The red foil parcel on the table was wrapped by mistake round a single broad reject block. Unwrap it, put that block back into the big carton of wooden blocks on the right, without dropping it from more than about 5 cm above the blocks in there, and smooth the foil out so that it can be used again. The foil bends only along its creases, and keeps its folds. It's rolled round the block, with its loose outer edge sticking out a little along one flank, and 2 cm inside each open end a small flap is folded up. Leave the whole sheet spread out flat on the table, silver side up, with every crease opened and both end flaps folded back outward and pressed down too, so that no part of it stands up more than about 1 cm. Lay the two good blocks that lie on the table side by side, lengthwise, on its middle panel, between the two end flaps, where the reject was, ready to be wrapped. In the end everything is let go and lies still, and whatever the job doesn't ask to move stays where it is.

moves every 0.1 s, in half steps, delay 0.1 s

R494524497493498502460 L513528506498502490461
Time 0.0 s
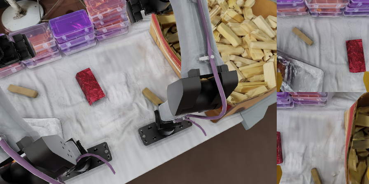C564 R507608372481588544592501539093 L413608330480588544591500542093

R490546496487494502460 L525554514497502479461
R486564495482492502460 L536576519496504469480
R486540501490494505460 L531548522501504474500
R480538504490492508460 L533546529506504473500
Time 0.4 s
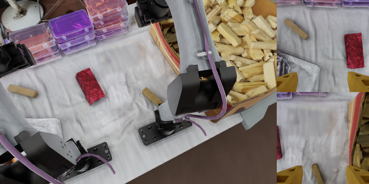C564 R508617370482592535592503539026 L416618330490592538591493542055

R478544504489490509474 L537554533505504470500
R473560500484488509492 L547574534504504463500
R476544503489490509500 L537552531504504471500
R475542501489488509500 L536548532505504470500
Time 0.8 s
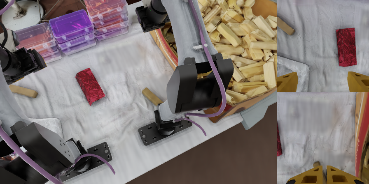C564 R506626369480594526591508540000 L420629332503593536589482541055

R472544501489488509500 L539550535507504468500
R469558499484486509500 L548570533504506463500
R472544499488488511500 L540552528503504470500
R472544499488488511500 L540550530504504469500
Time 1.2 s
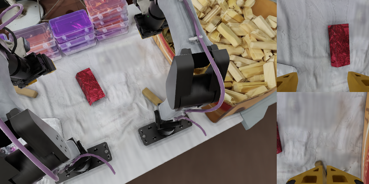C564 R505634369479596518590512542000 L424639335515593535587471541055

R470546497488486511500 L543550533505504467500
R467560495482486511500 L551570533504504460500
R470546495486488509500 L542552525503504467500
R470544495486488509500 L541548526505504467500
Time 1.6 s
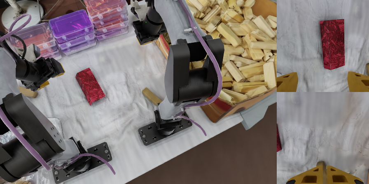C564 R503643369477597510588517544000 L429649338528590533582460540055

R470546495486488512500 L544548532507504466500
R470556492482486511500 L550562529502504462500
R474548490484488509500 L544550523501504466500
R474536493488490511500 L539536522503502470500
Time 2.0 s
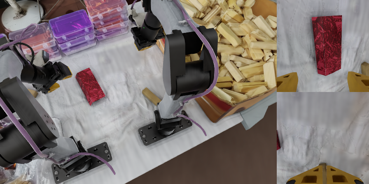C564 R501651368475597502587521545000 L433659340540586531577450540055

R474530493489490512500 L537526522506502473500
R475530491488490511500 L538528518503502473500
R477528490488490511500 L536528514501502474500
R478522488489492509500 L532522510500502476500
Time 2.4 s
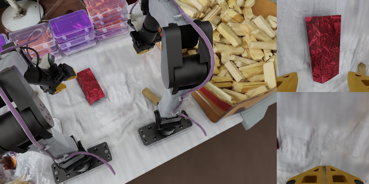C564 R500655369474596498585524546000 L435664343547582532573444539055

R479518487490492508500 L530516508500502479500
R479516487490494508500 L530514505500502479500
R481516485490494508500 L531514504500502479500
R481516485489494509500 L530514503499502480500
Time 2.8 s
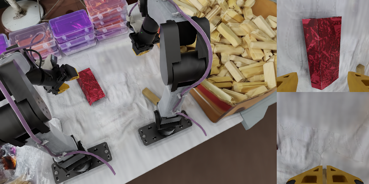C564 R499658369473596496585525547000 L436667345550580533571440538055

R481516485489494509500 L530514503499502480500
R482512487490494508500 L528508501499502483500
R484508485492494509500 L525502499499500483500
R484502485493494507500 L524498497499500486500
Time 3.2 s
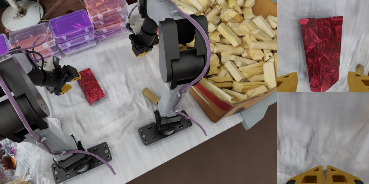C564 R499659369473596494584526547000 L437669345552579532569439538055

R484502485493494507500 L522498496499500486500
R484502485493496507500 L522498496498500487500
R485502487493496507500 L522498496498502487500
R488502486492496506500 L517498496498502487500
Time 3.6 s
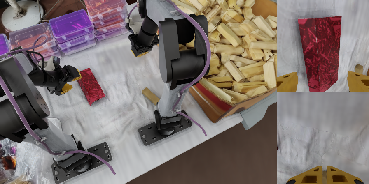C564 R497659369472596494583528548000 L439669346554578533568437537055

R492502490495498503500 L512500495498500490500
R497500492 L508500494497500495500
R498498493 L505498494
R501498493 L503498494
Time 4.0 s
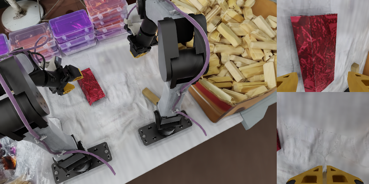C564 R496660368470595492582530549000 L440669346557576533566435537055

R503498494 L503498494
R503498494 L501498496
R501498496
hold
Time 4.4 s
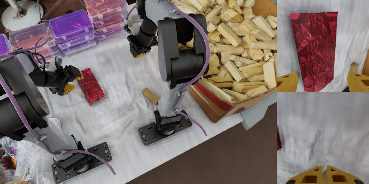C564 R496660368470595491582531548000 L440669345557576532565434538055

hold
hold
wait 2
L504524496
L509544490
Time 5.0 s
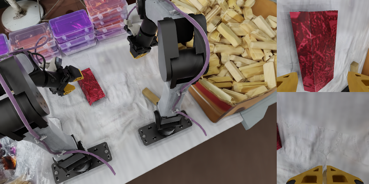C564 R496660367470595491582531548000 L441669345557576532565434538055

L509546490
L503546505
L497546519507500504500
L495540517506500505500
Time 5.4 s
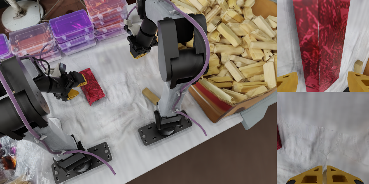C564 R496660367470595491582531548000 L443675342558575530565435539055

L497536516504500504500
L497530516507500504500
L497528516506500505500
L499524513
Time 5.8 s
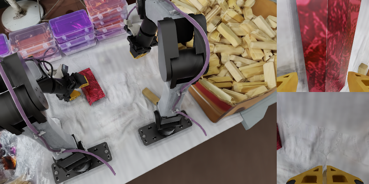C564 R496660367470595491582531548000 L444679343558576530565435539055

L502516515
L507512517
L508512515
L508512515
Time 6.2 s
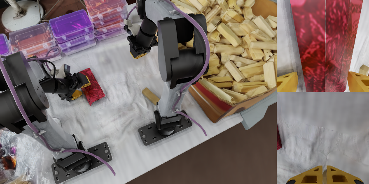C564 R496660367470595491582531548000 L446680344558576530565435538055

L507510517
L504510517
L501508514
L495508512
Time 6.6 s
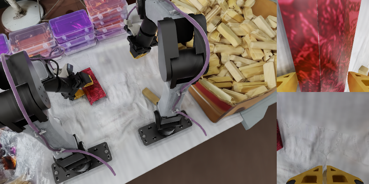C564 R496660367470595491582531548000 L448680345558576530565435539055

L493508510
L492508509504498504500
L492508509504500504500
L493508507
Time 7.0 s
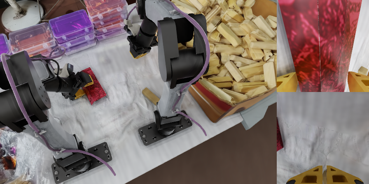C564 R496660367470595491582531548000 L448680345558576531565435539055

L495506506
L496506502
L497504500
L497504500
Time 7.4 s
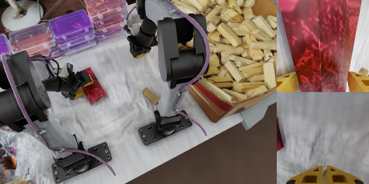C564 R496660367470595491582530548000 L447680346558575531565434538055

L497504500
L497504500
L497504500
L497504500
L497504500
L497504500
L497504500
L497504500
L503480503501498499500
L509456505503494497500
L513442509504494493500
L518430513509496490500
L522426514512498484500
L526422516514498478500
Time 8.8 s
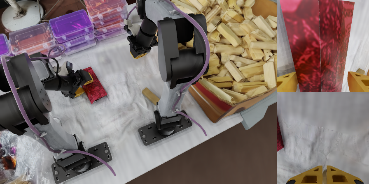C564 R496660367470595491582530548000 L448677346557575533564434539055

L532420521517500472500
L538418523521500468500
L541422526523500462500
L541426529526500462500
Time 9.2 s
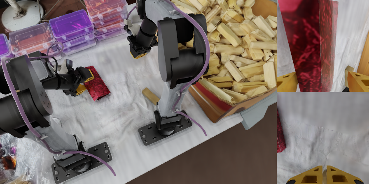C564 R496660367470595491582530548000 L451673348565567537556426537055

L537432525525500466500
L534442522521500473500
L533450517516502482500
L532454515513502485500
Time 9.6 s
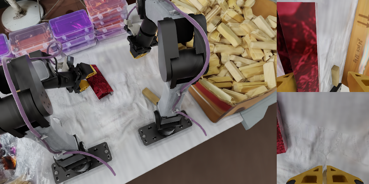C564 R496660367470595491582530548000 L455669351571558541548418533055

L529456515512502489500
L526456513512500489500
L525456511512500489500
L519458509511500491500
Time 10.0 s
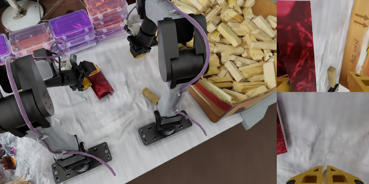C564 R496660367470595491582530548000 L457668353572556541546417532055

L515460508511500491500
L512460505511502491500
L511460502512502492500
L511462502511502494500
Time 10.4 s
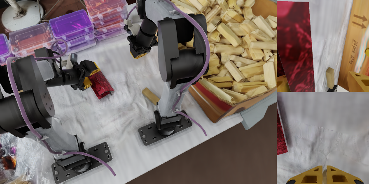C564 R496660367470595491582530548000 L458668353572556542546417532055

L511462502511502494500
L510466504510502492500
L507480501505502494500
L504492498
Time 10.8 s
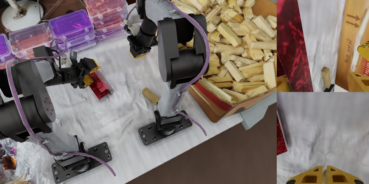C564 R496660367470595491582530548000 L459664354573552544544415528055

hold
hold
hold
hold
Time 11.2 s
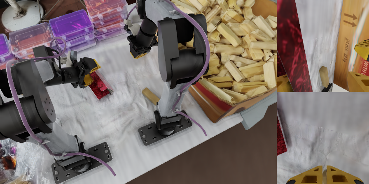C564 R496660367470595491582530548000 L459663354574551544543414528055

L502492504
L503484508
L522484523497498506500
L539486535493496510500
L551502551490494523500
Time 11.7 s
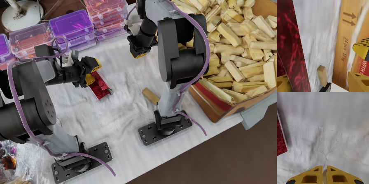C564 R496660367470595491582530548000 L464662354575552541543414529055

L547516564486490533500
L538532574484486542500
L530548578483482546500
L506550562486480536500
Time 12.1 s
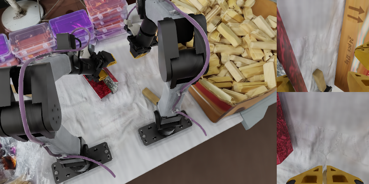C564 R496660367470595491582530548000 L476663360568565535555424534055

L503566554484480536500
L503572554482480538500
L506582556484484539500
L505588548484486539500
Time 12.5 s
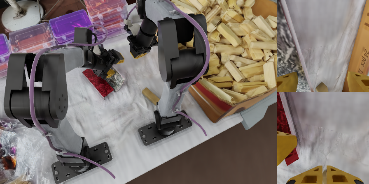C564 R496660367470595491582530548000 L481672365556577530564436542055

L489582536490484532500
L479574532494482524500
L473554527501486517500
L470542521504488514500
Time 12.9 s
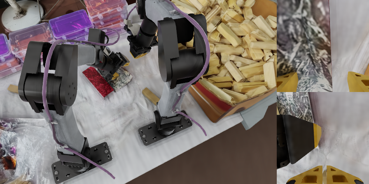C564 R496660367470595491582530548000 L482681367549583528567444548055

L471506514502492513500
L472476507499492513500
L472448504498494511500
L472442507501494511500
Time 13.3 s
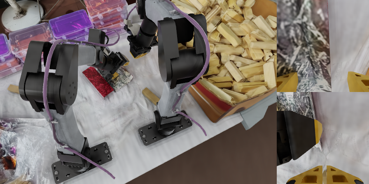C564 R496660367470595491582530548000 L482679366548583528568445549055

L458432505496494523500
L441436490485494535500
L438452485481494536500
R480514498490494508500 L419476470477496544500
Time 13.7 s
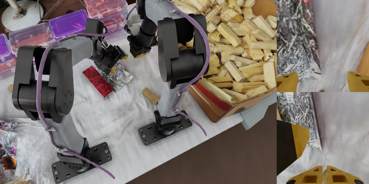C564 R496660367470595491582530548000 L479667367542587527571450551055

R460526496482490517500 L403500453469498550500
R446536494474488523500 L391514448466498553500
R443546489469486526500 L397514453469498553500
R447542487470488524500 L407516460473500548500
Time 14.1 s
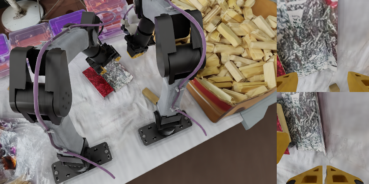C564 R491663368466593484579538549000 L469667361526595516577469556055

R460526488480492519500 L429514471479502538500
R464520486481492518500 L434512478481502534500
R467520486482494517500 L437512481483500531500
R468524488480494517500 L438512485483500531500
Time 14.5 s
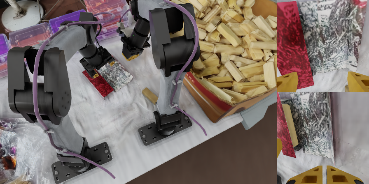C564 R487665368461589478574545550000 L464667357516598510580481557055

R472526486479494514500 L442516483483500528500
R474522487482494514500 L445516486484500526500
R475520486482494514500 L447516487483500525500
R477520484481494512500 L448516486483500525500
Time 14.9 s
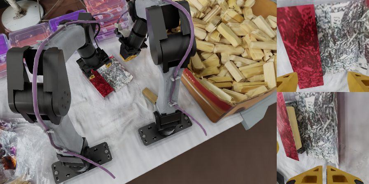C564 R484666368458587474572549549000 L460667356510599506581488558055

R477522484481494512500 L448516486483502525500
R481520483482496511500 L454514488486502522500
R485516481484498509500 L459512492487500521500
R489514482485498508500 L463512493488500516500
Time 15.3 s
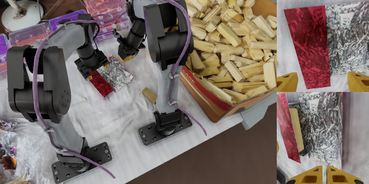C564 R483667368456585472570552550000 L458668354506600504581493558055

R491514484485498508500 L464512495488500516500
R491514484485498508500 L466512496489500515500
R491514484485498505500 L466512496489500515500
R493512483486498504500 L471510496491500513500
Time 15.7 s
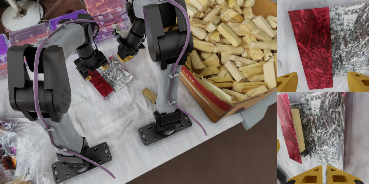C564 R482669368455584469569554549000 L456668354504600501581496558055

R496504486490500502500 L480504495493502510500
R498498490 L490500496497502506500
R500498494 L496500499
R501500496
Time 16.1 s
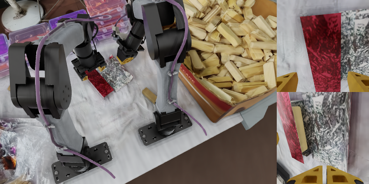C564 R481669366454582466568557546000 L454669354499600499582501558055

hold
hold
hold
R496512499508496491500 L508502500491496510515
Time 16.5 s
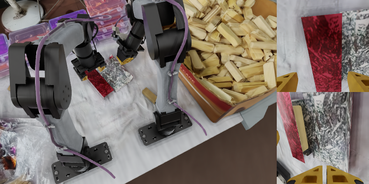C564 R481669366454582466568557546000 L454669354499600499582502558055

R490524499513490482500 L515504498483492522515
R486536501520488475500 L522508496476488532509
R490544508527488467500 L528510487472486537500
R506554514524496473500 L516526479475484531500
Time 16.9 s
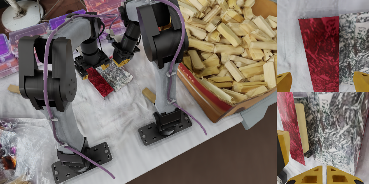C564 R477672364462586466567551554000 L457670356488599490580516558070

R517560523519502479500 L503538479481486524500
R530556532514506488500 L494546476489488515500
R533552538512506492500 L495546479493492510500
R532544534510504492500 L498538482499494507500
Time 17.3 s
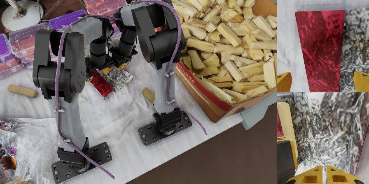C564 R478678365467589469569545557000 L456675354480596482575527560070

R534538531510502492500 L492530482500496506500
R533534529510500492500 L489522482
R531532528510500492500 L488516484
R528526528511500494500 L489508488
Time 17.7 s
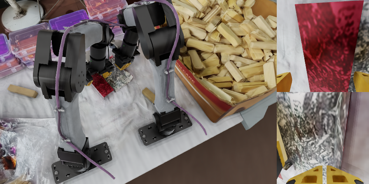C564 R480681367467589469569545556000 L455679351479596479575529559070

R524528524511500494500 L491502495
R521530522511500494500 L494498497
R519536520510502492500 L496496499
R519538517508502491500 L497496497
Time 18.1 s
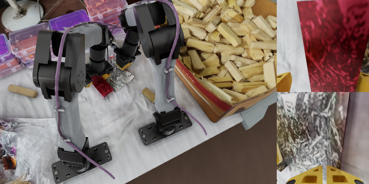C564 R481682368467589470569545557000 L455680350479595479574530560070

R519536515507502493500 L497496497
R521530513507502493500 L497496497
R522524512507502493500 L499494499
R522522512507502493500 L499490501
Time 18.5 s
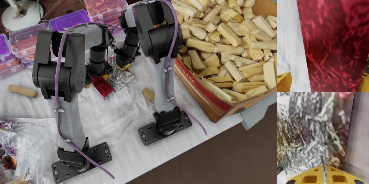C564 R481684368467589470569545557000 L454680350478596480574529560070

R520522510507502493500 L499492501
R520522510507502493500
R519520512507502493500
R516514509507502493500
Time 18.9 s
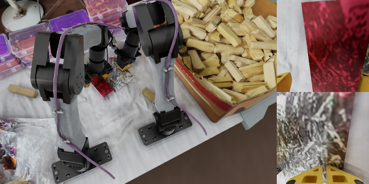C564 R481685368467589470569545557000 L454679350478596482574528560070

R516514509505502494500
R515514508504500493500
R516512506505500491500
R516512506505500491500
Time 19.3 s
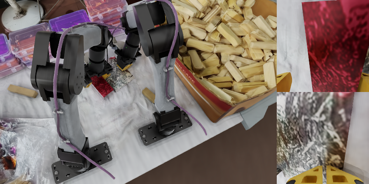C564 R481685368466589470569545557000 L454679350478596482574529561070

R516512506505500491500
R516512506504500490500
R516512506504500490500
R516512506505500491500
R515512508505500491500
R515512508505500491500
R516512506504500490500 L498488496
R516512506504500490500 L497476495
R516512506505500491500 L490466491
R515512508505500491500 L485456484
R516512506505500491500 L478454477
R516512506504500490500 L471458469494502500500
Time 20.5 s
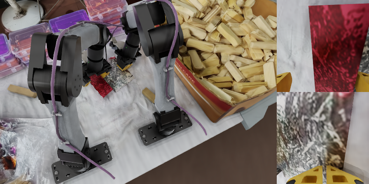C564 R481685368466589470569545557000 L453675350478596484573527563070

R516512506504500490500 L462468458492502500500
R516512506504500490500 L453474447490504499500
R515512508505500491500 L447488442490506499500
R515512508505500491500 L443496441490508499500
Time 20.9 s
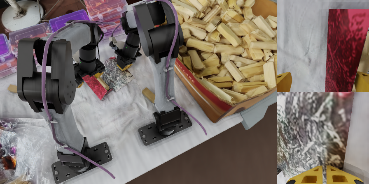C564 R481685368466589470569545557000 L446671344479596483571527565070

R515512508505500491500 L446508446493508499500
R516512506505500491500 L450516457496510499500
R516512506505500491500 L457524470501510499500
R516512506504500490500 L461530478504510498500
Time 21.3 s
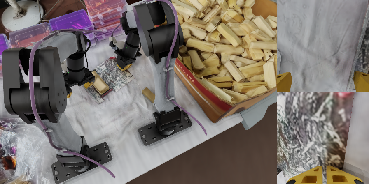C564 R481685368466589470569545557000 L438673334479595478571530564070

R516512506504500490500 L468536488504510498500
R516512506505500491500 L470540495504510498500
R515512508505500491500 L479544503506510500500
R516512506505500491500 L485548508506508500500
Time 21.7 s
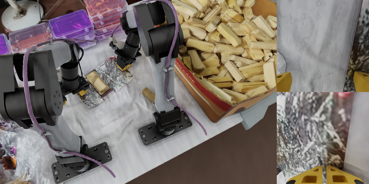C564 R481685368466589470569545557000 L433679330479595479572530563070

R516512506504500490500 L492546512504508498500
R516512506504500490500 L495542514504506498500
R516512506505500491500 L501536514501506499500
R516512506505500491500 L505528515
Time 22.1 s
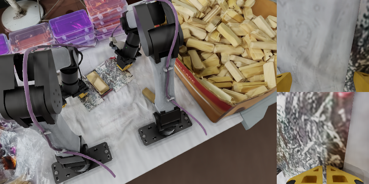C564 R481685368466589470569545557000 L432682330478596481572529563070

R516468506505500491500 L506480514
R516422506504500490500 L506430514
R507384504508500488500 L499390516
R494350497509500490500 L494360513501502499500
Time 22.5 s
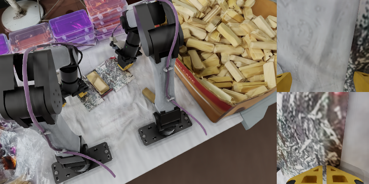C564 R483682370471591471571541558000 L432676332478596482572528563070

R463368469514500488500 L469388504501494496500
R442404445513502482500 L446428494497486492500
R432442429512502478500 L433462491495482488500
R435466431511506475500 L432476504499482486500
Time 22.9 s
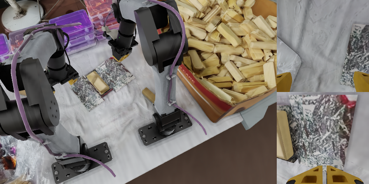C564 R475668367478596480571529564000 L423661334479597485565525571070

R442474439517512475500 L433486518503482484500
R441474449521512476500 L436496523505484483500
R437472454527512479500 L433500526506482481500
R433470458529512480500 L432498528509482481500
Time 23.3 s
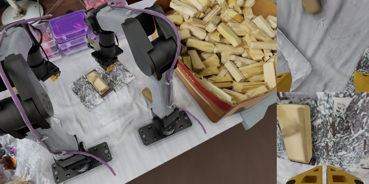C564 R466669356494599485573514567000 L410659335484598486555520581070

R433468464530514481500 L435498530510482482500
R451466483524514492500 L432498530512482481500
R472470499515514498500 L432498530512482481500
R490478505508512500500 L434500532512482481500
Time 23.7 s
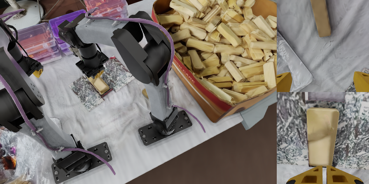C564 R458668351502600496574501567000 L396657338489599490543513589070

R493480507506510500500 L432506530512482481500
R492480503504506501500 L435510530512482481500
R490480502503504503500 L439514529512482481500
R492482500 L463514523509488484500
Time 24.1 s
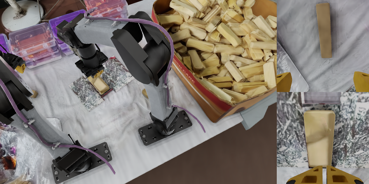C564 R458667352502600499576499565000 L382657341493600495531507595070

R499486499 L487528518508494485500
R501492496 L504540517505498486500
R504496496 L504548517505498488500
R503496497 L501556517505498488500
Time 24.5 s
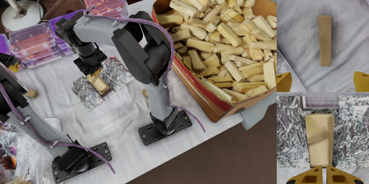C564 R457666352502600499577499564000 L380659341496600496529505596070

R501496499 L499554516504498490500
L495550520505498491500
R499496499 L495546520507498493500
R497496500 L495546517507500493500
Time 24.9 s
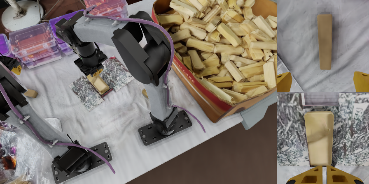C564 R458666352502600499577499564000 L380663341497600496528505596070

L497546516507500493500
L497542516507500493500
L498538517505500491500
L498532517505500491500
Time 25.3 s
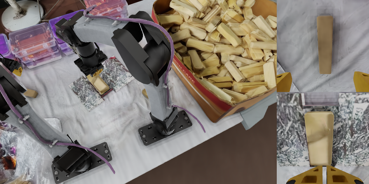C564 R458666352502600499577499564000 L380665341497600496528505596070

L499530516505500491500
L498526517505500494500
L498524517505500494500
L501520514505500494500
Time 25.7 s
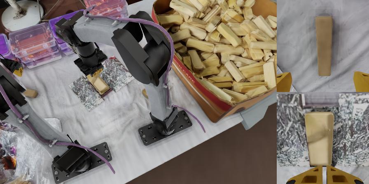C564 R458666352502600499577499564000 L380668342498600496528504596070

L501512511
L499502507
L499498504
hold
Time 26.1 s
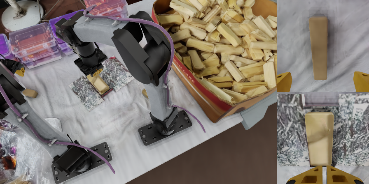C564 R458666352502600499577499564000 L380669343501600499527501596070

hold
hold
R493526499501500501540 L494524495499502501480
R486550498501500501540 L491544492499502501480
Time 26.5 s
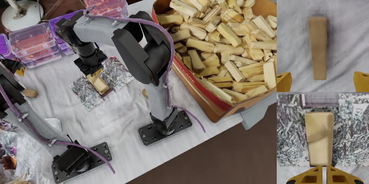C564 R458666352502600499577499564014 L379669344500600499527501596061

R483562498501500501540 L492556488497500500489
R488570495499500499530 L498562487
R493572499497500497522 L498554493
R497574497496502496508 L499544499
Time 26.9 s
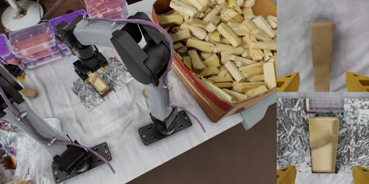C564 R455669352499600501576500565067 L379678342501600498526502597051

R500568497496502496500 L499534499
R501564496496502496500 L500524497
R501560496496502496500 L503516494
R503562494495502493500 L503510494
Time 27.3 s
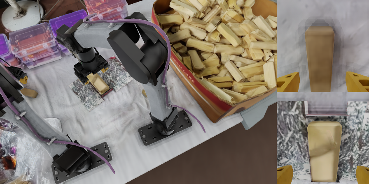C564 R455673353498600501576500565067 L378681343500600499526501597051

R504564493495502493500 L507510493
R505564491495502493500 L507508493
R507562493495502493500 L505508491
R507554493495502493500 L504506493
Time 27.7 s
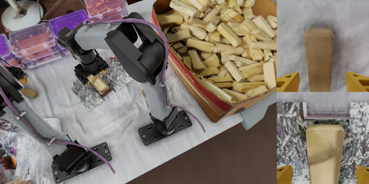C564 R455676353499600501576500565067 L378681343500600499526501597051

R507550493495502493500 L504506496
R508546491495502493500 L504504496
R508546491495502493500 L503502497
R509546490495502493500
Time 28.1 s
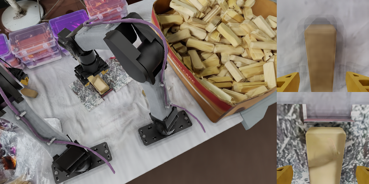C564 R454677353498600502576500565067 L379682342501600498527501596051

R509544490494502492500
R508536491495502493500
R503520497
R500506500
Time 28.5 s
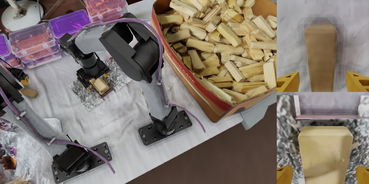C564 R456682352502600499577499564067 L379682342501600498527501596051

hold
hold
hold
hold
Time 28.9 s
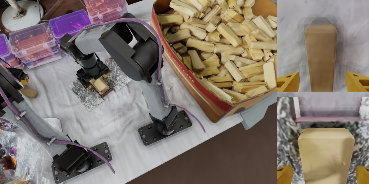C564 R455682352501600500577500564067 L379682342501600498527501596051

R501500499499500499494 L500500500500500500494
R501500499499500499494 L500500500500500500494
R501500499499500499488 L500500500500500500488
R501500499499500499488 L500500500500500500488
R501500499499500499488 L500500500501500501488
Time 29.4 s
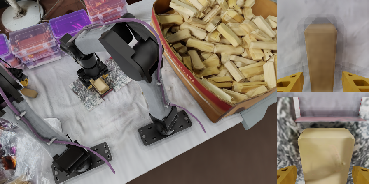C564 R455682352501600500577500564053 L379682342501600498527501596036

R501500499499500499488 L500500500500500500488
R501498499500500500488 L500500500500500500488
R501498499500500500488 L499498501501500501488
R501498499500500500488 L499498501501500501488
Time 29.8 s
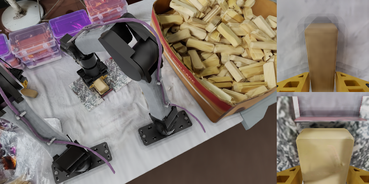C564 R455683352501600499577500564044 L379682342501600498527501596026

R501498499500500500494 L499498501501500501494
R501498499500500500494 L499498501501500501494
R501468499500500500494 L499498501501500501494
R501438499500500500504 L499498501501500501504
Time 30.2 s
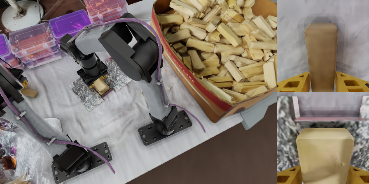C564 R455683352501600499577500564044 L379682342501600498527501596026

R501410499
R496412504
R513388504507506507500 L500452500
R534368501512512508500 L501408499
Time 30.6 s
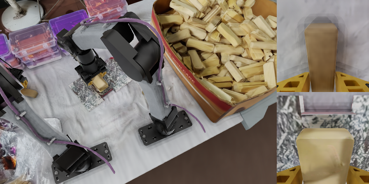C564 R456674352503600498577499564044 L379682342501600498527501596026

R565356502519524509500 L527376497500510500500
R587354508526532513500 L552352499503518503500
R597378509528536511500 L579372490501524501500
R601410507523536504500 L597406488500530500500
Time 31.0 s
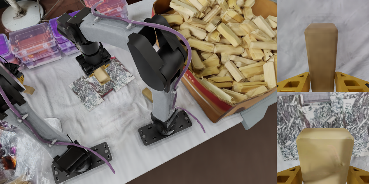C564 R464653352495600509584499554044 L383667343499600501532500595026

R594434504520534502500 L605446479496530496500
R567458504514524499500 L578472476493522493500
R565452505517524502500 L571474481494522495500
R570444506519526503500 L573468485497522497500
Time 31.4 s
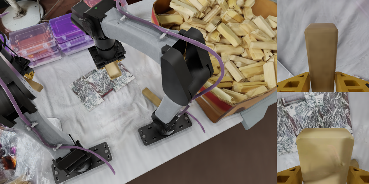C564 R474646351496599515590497543044 L395663341500600499545501589026

R583434507522530506500 L591462482499528499500
R565446505520522505500 L570462488500522500500
R567448504519522503500 L569462486500522500500
R570450503519524503500 L573466482499522499500
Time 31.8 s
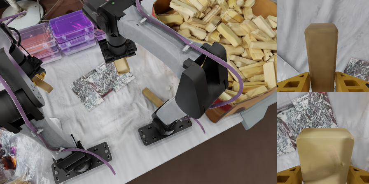C564 R483638352495597523595497532044 L407660341500600500556501583026

R581440506523530504500 L588468477499526499500
R563448505520522505500 L570468482499520499500
R565448505520522505500 L569468484499520499500
R570446509520526505500 L572472486499520499500
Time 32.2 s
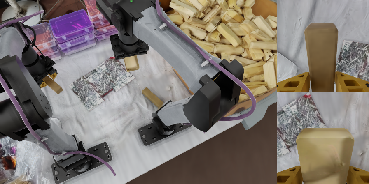C564 R493632351497596529598497521044 L418657340499600500565500576026

R581434511524530506500 L588474483496524499500
R563438508523522504500 L570474485496516499500
R564444509520520505500 L565478494497510500500
R574452510519522503500 L567484501496504499500
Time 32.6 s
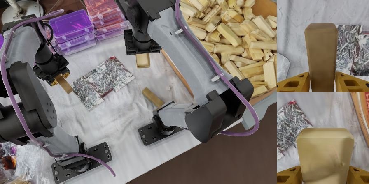C564 R503627352500594534600498507044 L429656341499600500575500566026

R590452514516528503500 L581486508496506499500
R563456508517516505500 L564486504
R558462507514512505500 L555490514
R563470508510512504500 L552496528496492499500
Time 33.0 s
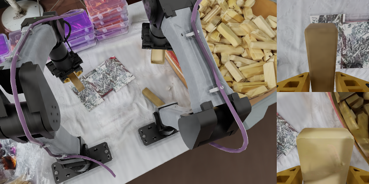C564 R516624353506594535599497490044 L440656343499600500579501561026

R578472511510518504500 L563500543496492499500
R554472511510510504500 L552498538499494499500
R550474513510508504500 L549496541500492500500
R559476515510510504500 L551494548503490500500
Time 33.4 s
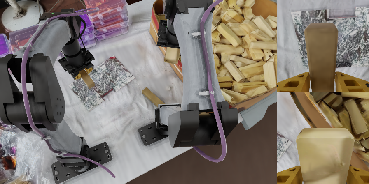C564 R528624353511594532597497477044 L449658348499600497580502561026

R577478519509518502500 L563498562503490500500
R556478518510510501500 L552498547501492499500
R552478523510506501500 L527494530501490499500
R561478528511508502500 L507488517503490500500
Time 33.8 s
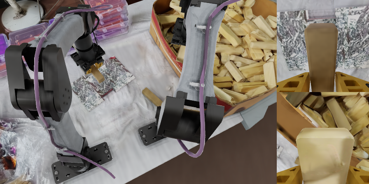C564 R539624353513595528594497465044 L457660354499600497580503561026

R581478530510516501500 L504484514503492500500
R561480528511508499500 L504484514503494500500
R558482534511506499500 L502486513503494500500
R566482538511506499500 L500490508
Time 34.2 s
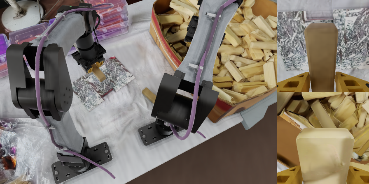C564 R550626354514597522589497455044 L457659356499600500578501563026

R584486544511512499500
R567486539513508498500 L500500494
R566488540513506498500 L500500492
R572488543513506498500 L500500492
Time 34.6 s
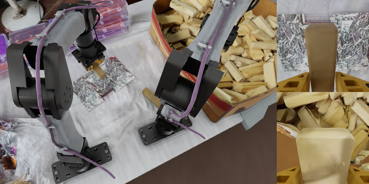C564 R560628357513598517585498448044 L457658356499600499577501564026

R589494548510510498500 L500500494
R572494540511508497500
R560510538508504497500
R556524534507504498500
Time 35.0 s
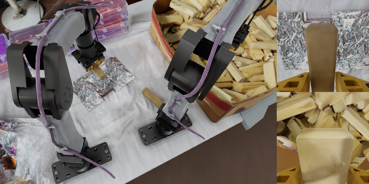C564 R570631360511599512581498442044 L457658356499600498577502564026

R566540535506506500500
R555558531504504501500
R540566528503502500500
R524572521503498500500
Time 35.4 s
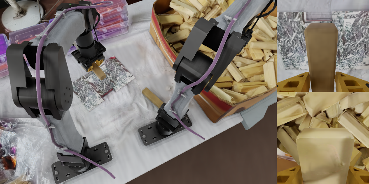C564 R576641362507599507579498439044 L457658356499600498577502564026

R519554520
R521546519507498498500
R519538520508498497500
R519540517505498497500
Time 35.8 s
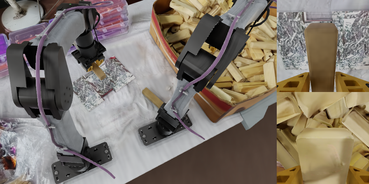C564 R576650362505600504579499439044 L457658356499600498577502564026

R516538515
R516530515505498497500
R516522515505498497500
R516518515507498498500
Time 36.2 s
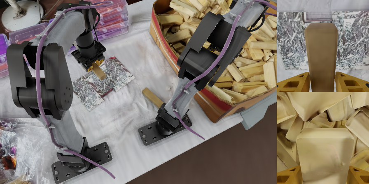C564 R576655362504600503579499439044 L457658356499600498577502564026

R513520512505498497500
R512520511
R512520511504498498500
R515514511
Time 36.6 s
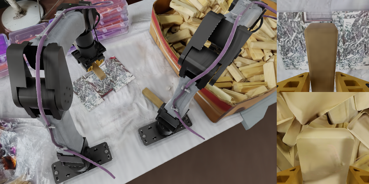C564 R576658363503600502579499439044 L457658356499600498577502564026

R515510511505500497500
R513504509505500497500
R512502508507498498500
R512502508507498498500
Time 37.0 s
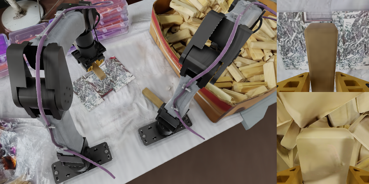C564 R577659363503600502579499439044 L457658356499600498577502564026

R510502509505498497500
R510502507
R507502504
R504502501
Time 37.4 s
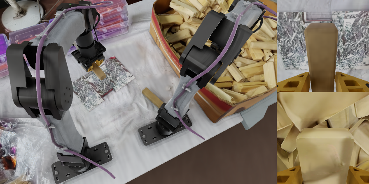C564 R578659364505600504579499439044 L457658356499600498577502564026

hold
hold
hold
hold
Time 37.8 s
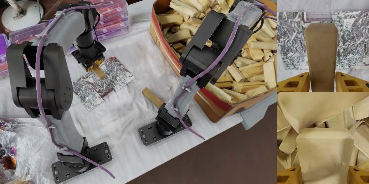C564 R578659364505600504580499439044 L457658356499600498577502564026

R497500500501500501519
R497500500501500501519
R497500500501500501512
hold
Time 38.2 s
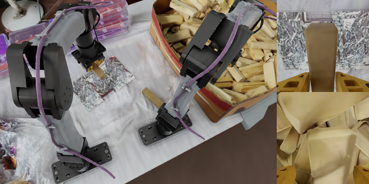C564 R578660364504600505580499439061 L457658356499600498577502564026

hold
hold
R500468500503500497500 L497524495
R500438500505500494500 L495548488
R503408503511500491500 L492566485
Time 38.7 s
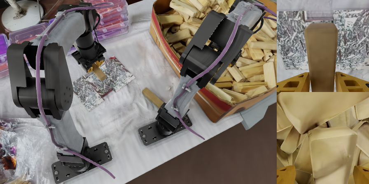C564 R578659364504600505580500439061 L457662353499600495577504564026

R503408503511500491500 L494546500507502498500
R497398497512500489500 L495536520513502498500
R492394490511500491500 L493532532515502498500
R490384491511500491500 L492542530513502498500
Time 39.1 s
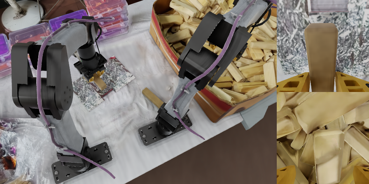C564 R579648366509599510580499439061 L456670351499600495577504564026

R490400491510500492500 L493536523508502500500
R469408483511496494500 L490534526507502498500
R449414476511490494500 L487534529
R438404474514486491500 L483538528
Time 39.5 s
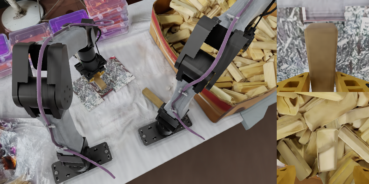C564 R578637365512598515580500440061 L455673353499600499577502564026

R451420480512488492500 L487532523
R435434482512484492500 L489528525
R424452480511480494500 L486526528
R405458474512476492500 L483528531
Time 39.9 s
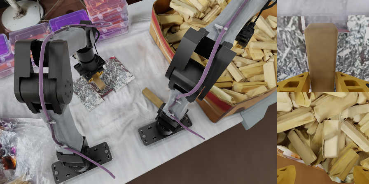C564 R571628363515596522584500445061 L453677354499600498577502564026

R422466473510482495500 L486522530
R424470474510478495500 L485524535
R421476477508474497500 L484530536
R415480478508470497500 L484532536
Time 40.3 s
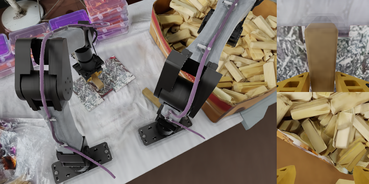C564 R559624360514595528590500456061 L451679357499600498577502564026

R414476476510462498500 L486532530
R417478476511456499500 L489526530
R418486480510450501500 L490518529
R421490483510446501500 L490518529
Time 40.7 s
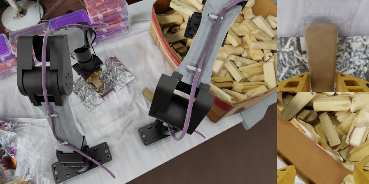C564 R547622357508593535597501475061 L450682358499600497577502563026

R433492485509450502500 L491488525
R440492486509456502500 L491458525
R444492487507458501500 L493430523
R457492488507468501500 L494438513
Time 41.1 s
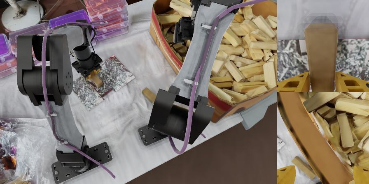C564 R538622357499592539600503497061 L450678361499600499577501564026

R457490488507468501500 L513448479
R453490487507464501500 L532454453
R450490487507464501500 L540458444
R444492485509460502500 L552482436
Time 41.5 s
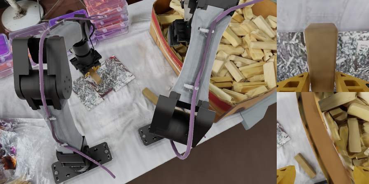C564 R533622357492591541599503512061 L452672357499600499578501563026

R442492483509458502500 L552508436
R447492484509460502500 L544520445
R444490485510456504500 L535526470503494500500
R437492484510452504500 L529528491510494498500
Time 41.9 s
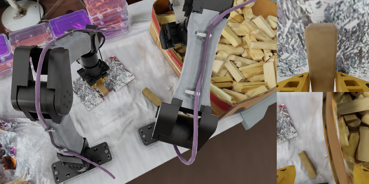C564 R527622356484590541595503531061 L459675344499600493579505561026

R430496480509446502500 L528530496511494499500
R427500477509442502500 L529530494511496499500
R434520465501446496500 L529528494511496499500
R442540453492450490500 L527536494510496498500
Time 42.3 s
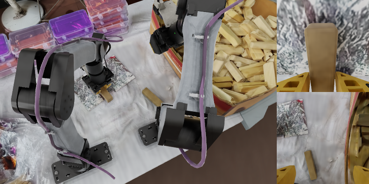C564 R517624354473589536583503555061 L463680340498600494579505562026

R465558447485466484500 L520526505510496498500
R489566447480482477500 L516518509510496498500
R507562453482494473500 L516518506505496497500
R516562455481500470500 L514518505505498497500
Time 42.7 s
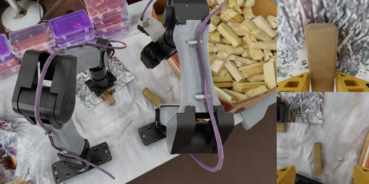C564 R511635346474594520573505569061 L464682339497600497578504563026

R522564455480504468500 L514518505
R522562458481506470500 L514518505
R522562463484506470500 L514488505
R521562468486506471500 L513458506
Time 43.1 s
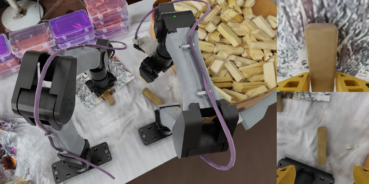C564 R513647338486599506572506569061 L464682339497600497577504563026

R521568471489506471500 L513430506
R518546483494506476500 L513428509
R515552495500506482500 L497432524
R513558504504506487500 L482448529
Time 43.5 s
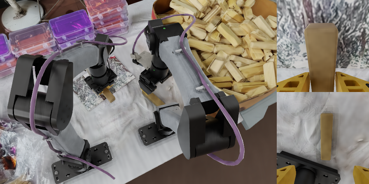C564 R514657334495600498572505569061 L465674341497600500577502563026

R511572502502504489500 L473456533
R507558507504502490500 L472464531
R505530515508502491500 L473490524494504497500
R504510517510502492500 L475512515491504498500
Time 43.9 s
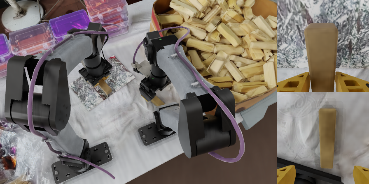C564 R514668332498600495573505568061 L460668346498600502576500565026

R506498514508502494500 L477522514491504498500
R507498507505502494500 L481518518497504497500
R509498502504502493500 L487514521
R509498502504502493500 L489512525
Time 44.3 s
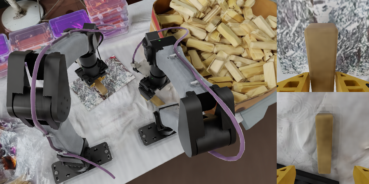C564 R514668333498600498573503568061 L457671346497600498576503565026

R507498501503502494500 L490514526
R504498501 L489516528
L490516529
L492512527
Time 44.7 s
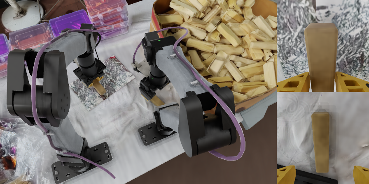C564 R515668334501600498574501568061 L455673347497600497577504564026

L496508526
L500504524
L501504523
L501504523
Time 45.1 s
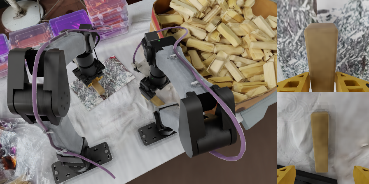C564 R515668334501600499574500568061 L454674347497600497577504564026

L501502520
L501498517
L502496510
L502498504
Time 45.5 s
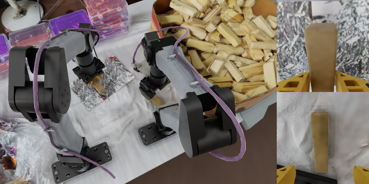C564 R515668334501600499574500568061 L454674350499600499577501563026

hold
hold
hold
R497524495500498500494 L500510500497500500500
R494542492500498500494 L497518500
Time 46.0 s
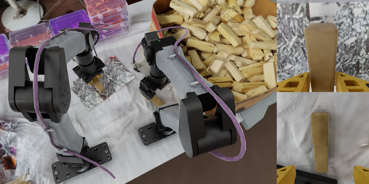C564 R515668334501600499573500568059 L454674350499600499577501563026

R492554490500498500488 L496524502497502500500
R493536502503500503490 L497516503
R494530513506502503494 L497516500
R495530514 L500516497
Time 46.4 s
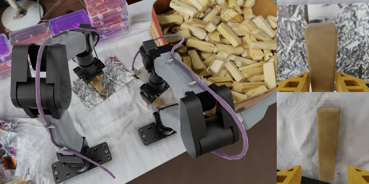C564 R515674331501600498572501569047 L454677351499600498578502563026

R498534509 L500518494
R497532506 L500520492
R496528507 L501520487
R496520507 L501518484
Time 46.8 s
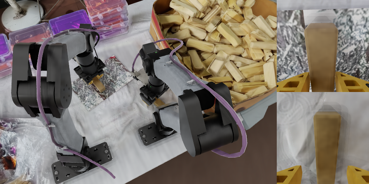C564 R514678332501600499572500569047 L454678352499600500578501563026

R497514506 L500522482
R499510504 L499528480
R499510501 L500532479
R500510500 L499528477
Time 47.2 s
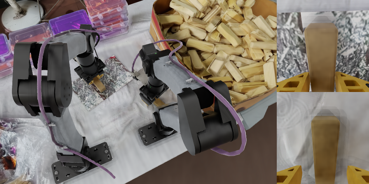C564 R514679332500600500572500569047 L454679353499600501578500563026

R500508500 L499522480
R500506500 L499516480
L499514480
L500514479
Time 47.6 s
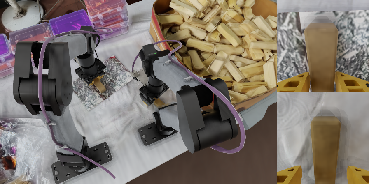C564 R514680332501600499572500569047 L454680353499600501578500563026

L500514479
L500512482
L499506489
L501506490
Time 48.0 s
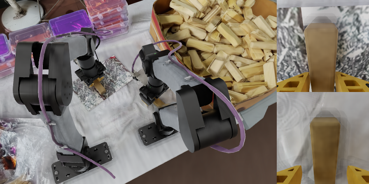C564 R514680332501600499573500569047 L454681351499600499578501563026

L501506490
L500506492
L500506492
L500506492
L500504492
L500504492
L500504492
L500504492
R501500499500500500494 L500506492497500500519
R500500500500500500494 L500504492499500501519
R500500500500500500488 L500502494499500501513
R500500500500500500488 L500496506
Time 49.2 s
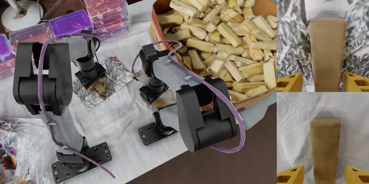C564 R514680332501600499573500569037 L454683349499600497578502563044

R500500500500500500488 L500494508
R500500500500500500488 L500494508
R500500500500500500488 L500494508
R500500500500500500488 L500494508
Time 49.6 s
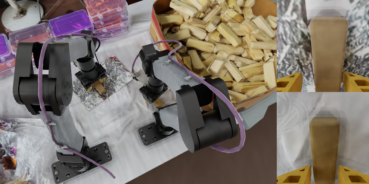C564 R514680332501600499573500569025 L454683349499600497578502563044

R500500500500500500494 L500494508
R500500500500500500494 L500494508
R500458500500500500494 L502452507
R499416501499500501504 L500410506
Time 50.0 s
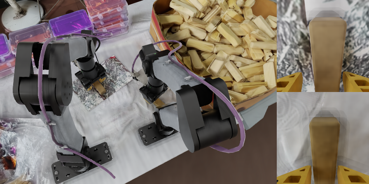C564 R514680332501600499573500569025 L454682350499600498578502563044

R473396524495500506500 L488378489501502501500
R448398542493502510500 L476360470503504503500
R436440542484504512500 L457386440502506504500
R428474535478504515500 L438418425500508506500
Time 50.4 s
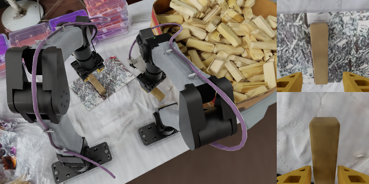C564 R509666341498600500573501569025 L452664352499600505578498562044

R430490533480506517500 L431448419498510509500
R423486544485506519500 L430468413496514510500
R418486553488506522500 L433474413498516511500
R417486557490506523500 L433474419501516511500
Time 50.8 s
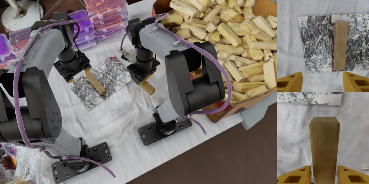C564 R500667347494599488574512566025 L441656343497600508580498560044

R414488560490506523500 L434472421503518511500
R411488563491504525500 L432472423503518511500
R411488563493504523500 L436476424502518510500
R409492556491504525500 L438476425502520510500
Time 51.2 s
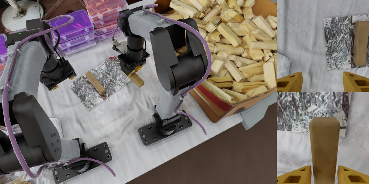C564 R490667356487598483575521563025 L430651334493599514582498557044

R409496550490504523500 L442478427502520510500
R415498544491504522500 L450480430502520507500
R431496532492504517500 L469488445500518506500
R441504514497502516500 L492498464499516501500
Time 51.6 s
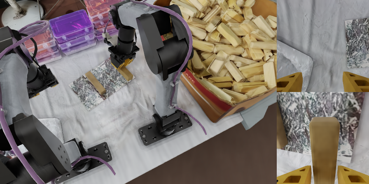C564 R480669363481596479575528560025 L419646325487598517584501554044

R449510503496502513500 L509506478497514497500
R452514497498500511500 L512508484497510497500
R457518494496500510500 L512508484498506496500
R464518492496500510500 L511508485
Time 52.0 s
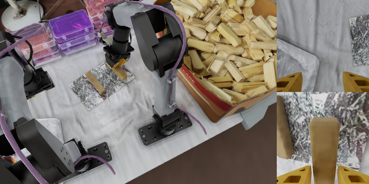C564 R475671364479595479574530560025 L419646324488598517587502550044

R470518489495500509500 L511506485
R472518489496500507500 L509504487
R471516490496500507500 L507500493
R470516489496500507500 L504500496
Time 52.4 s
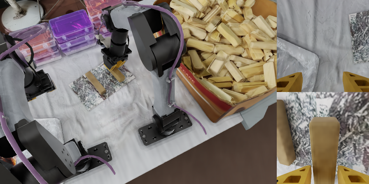C564 R473673363478595479574530559025 L420646323489598516587501549044

R474514490496500507500
R478512491496500507500
R483508492495500506500
R481504494495500506500
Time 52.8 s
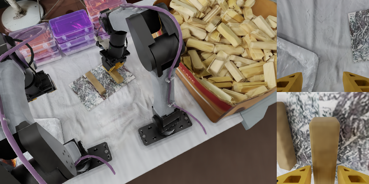C564 R472675362477595480575530559025 L420646322490598517587501548044

R483504492495498506500
R483502492496498507500
R484500494496498507500
R486500495496498507500
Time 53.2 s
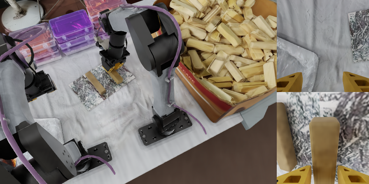C564 R471675362476595479574532559025 L420646322490598517587501548044

R490500496
R494500497
hold
hold
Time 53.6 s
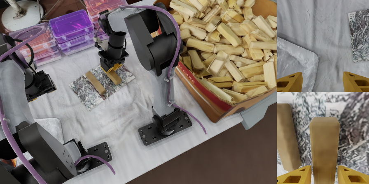C564 R469675361474594477574534558025 L420647322490598517587501548044

hold
hold
R478496494501498499500
R463496488501496499500
R454494485
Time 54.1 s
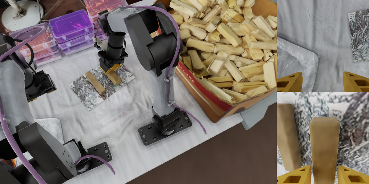C564 R467675359475594476572534560025 L420647322490598517587501548044

R460492496503498500500
R469494502
R475496501
R477498498
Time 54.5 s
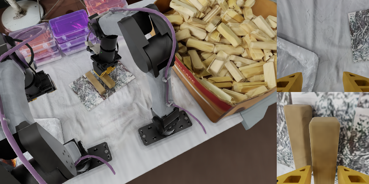C564 R462675357476594476571534562025 L420647322490598517587501548044

R480498501
R488504505
R493512507
R496516507
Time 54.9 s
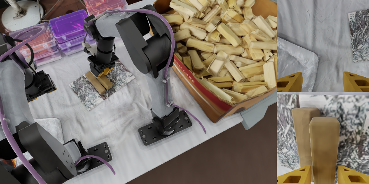C564 R460676356476594476571534562025 L420647322490598517587501548044

R499520504
R501516501
R503514500
R503508500
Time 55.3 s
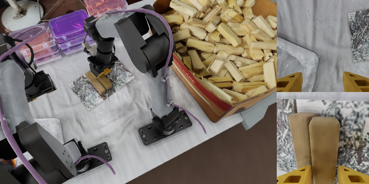C564 R459677357475594477571534562025 L420647322490598517587501548044

R503508500
R504508498
R504506498
R504506498
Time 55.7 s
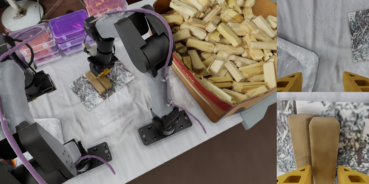C564 R459678357475594477571534562025 L420647322490598517587501548044

R503504500
R503502500
hold
hold
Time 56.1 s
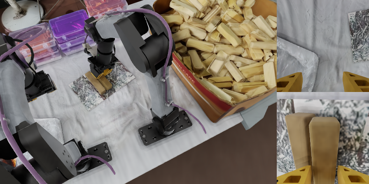C564 R460678357475594477572534561025 L420647322490598517587501548044

hold
R501500501500500500519
R501500501500500500519
R501500501500500500513
hold
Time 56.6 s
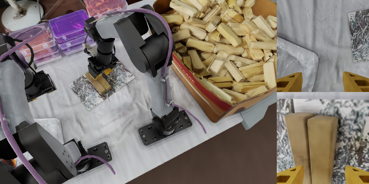C564 R460678357475594477572534561043 L420647322490598517587501548044

hold
hold
R501454501
R501408501
R504376498514502494500
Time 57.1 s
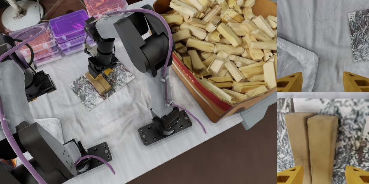C564 R460676356476594476572534560043 L420647322490598517587501548044

R510356495528504490500
R522372485539506484500
R526396483544508478500
R531422490547512475500
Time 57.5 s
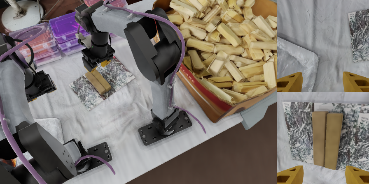C564 R459659355479597490573523565043 L420647322490598517587501548044

R534434495551514473500
R533450503540514479500
R532464507526512486500
R529476510516510491500
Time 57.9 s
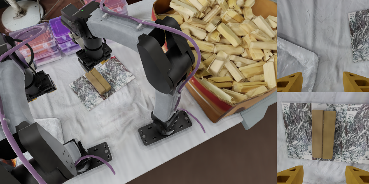C564 R460653353487599508576505565043 L420647322490598517587501548044

R523482507511508494500
R520482505510504495500
R517482502508504497500
R514482502507502498500
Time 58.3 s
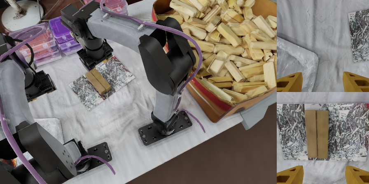C564 R462653354490599510577501563043 L420647322490598517587501548044

R508486500
R503492500
R500498500
hold
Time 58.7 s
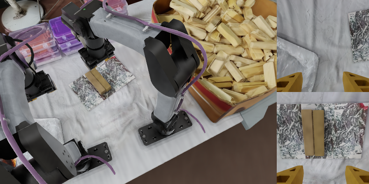C564 R463651354491599513578499563043 L420647322490598517587501548044

hold
hold
hold
hold
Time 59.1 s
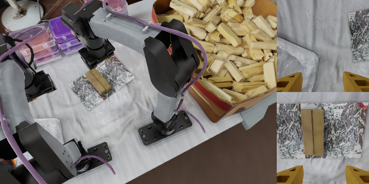C564 R463651354491599513578499563043 L420647322490598517587501548044

hold
hold
hold
hold
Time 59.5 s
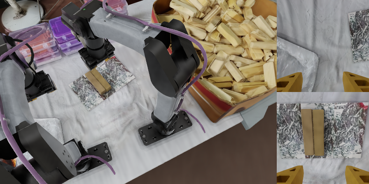C564 R463651354491599513578499563043 L420647322490598517587501548044

hold
hold
hold
hold
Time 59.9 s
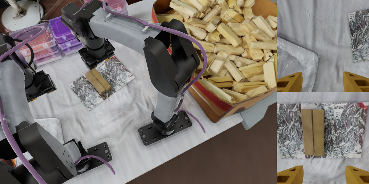C564 R463651354491599513578499563043 L420647322490598517587501548044

done
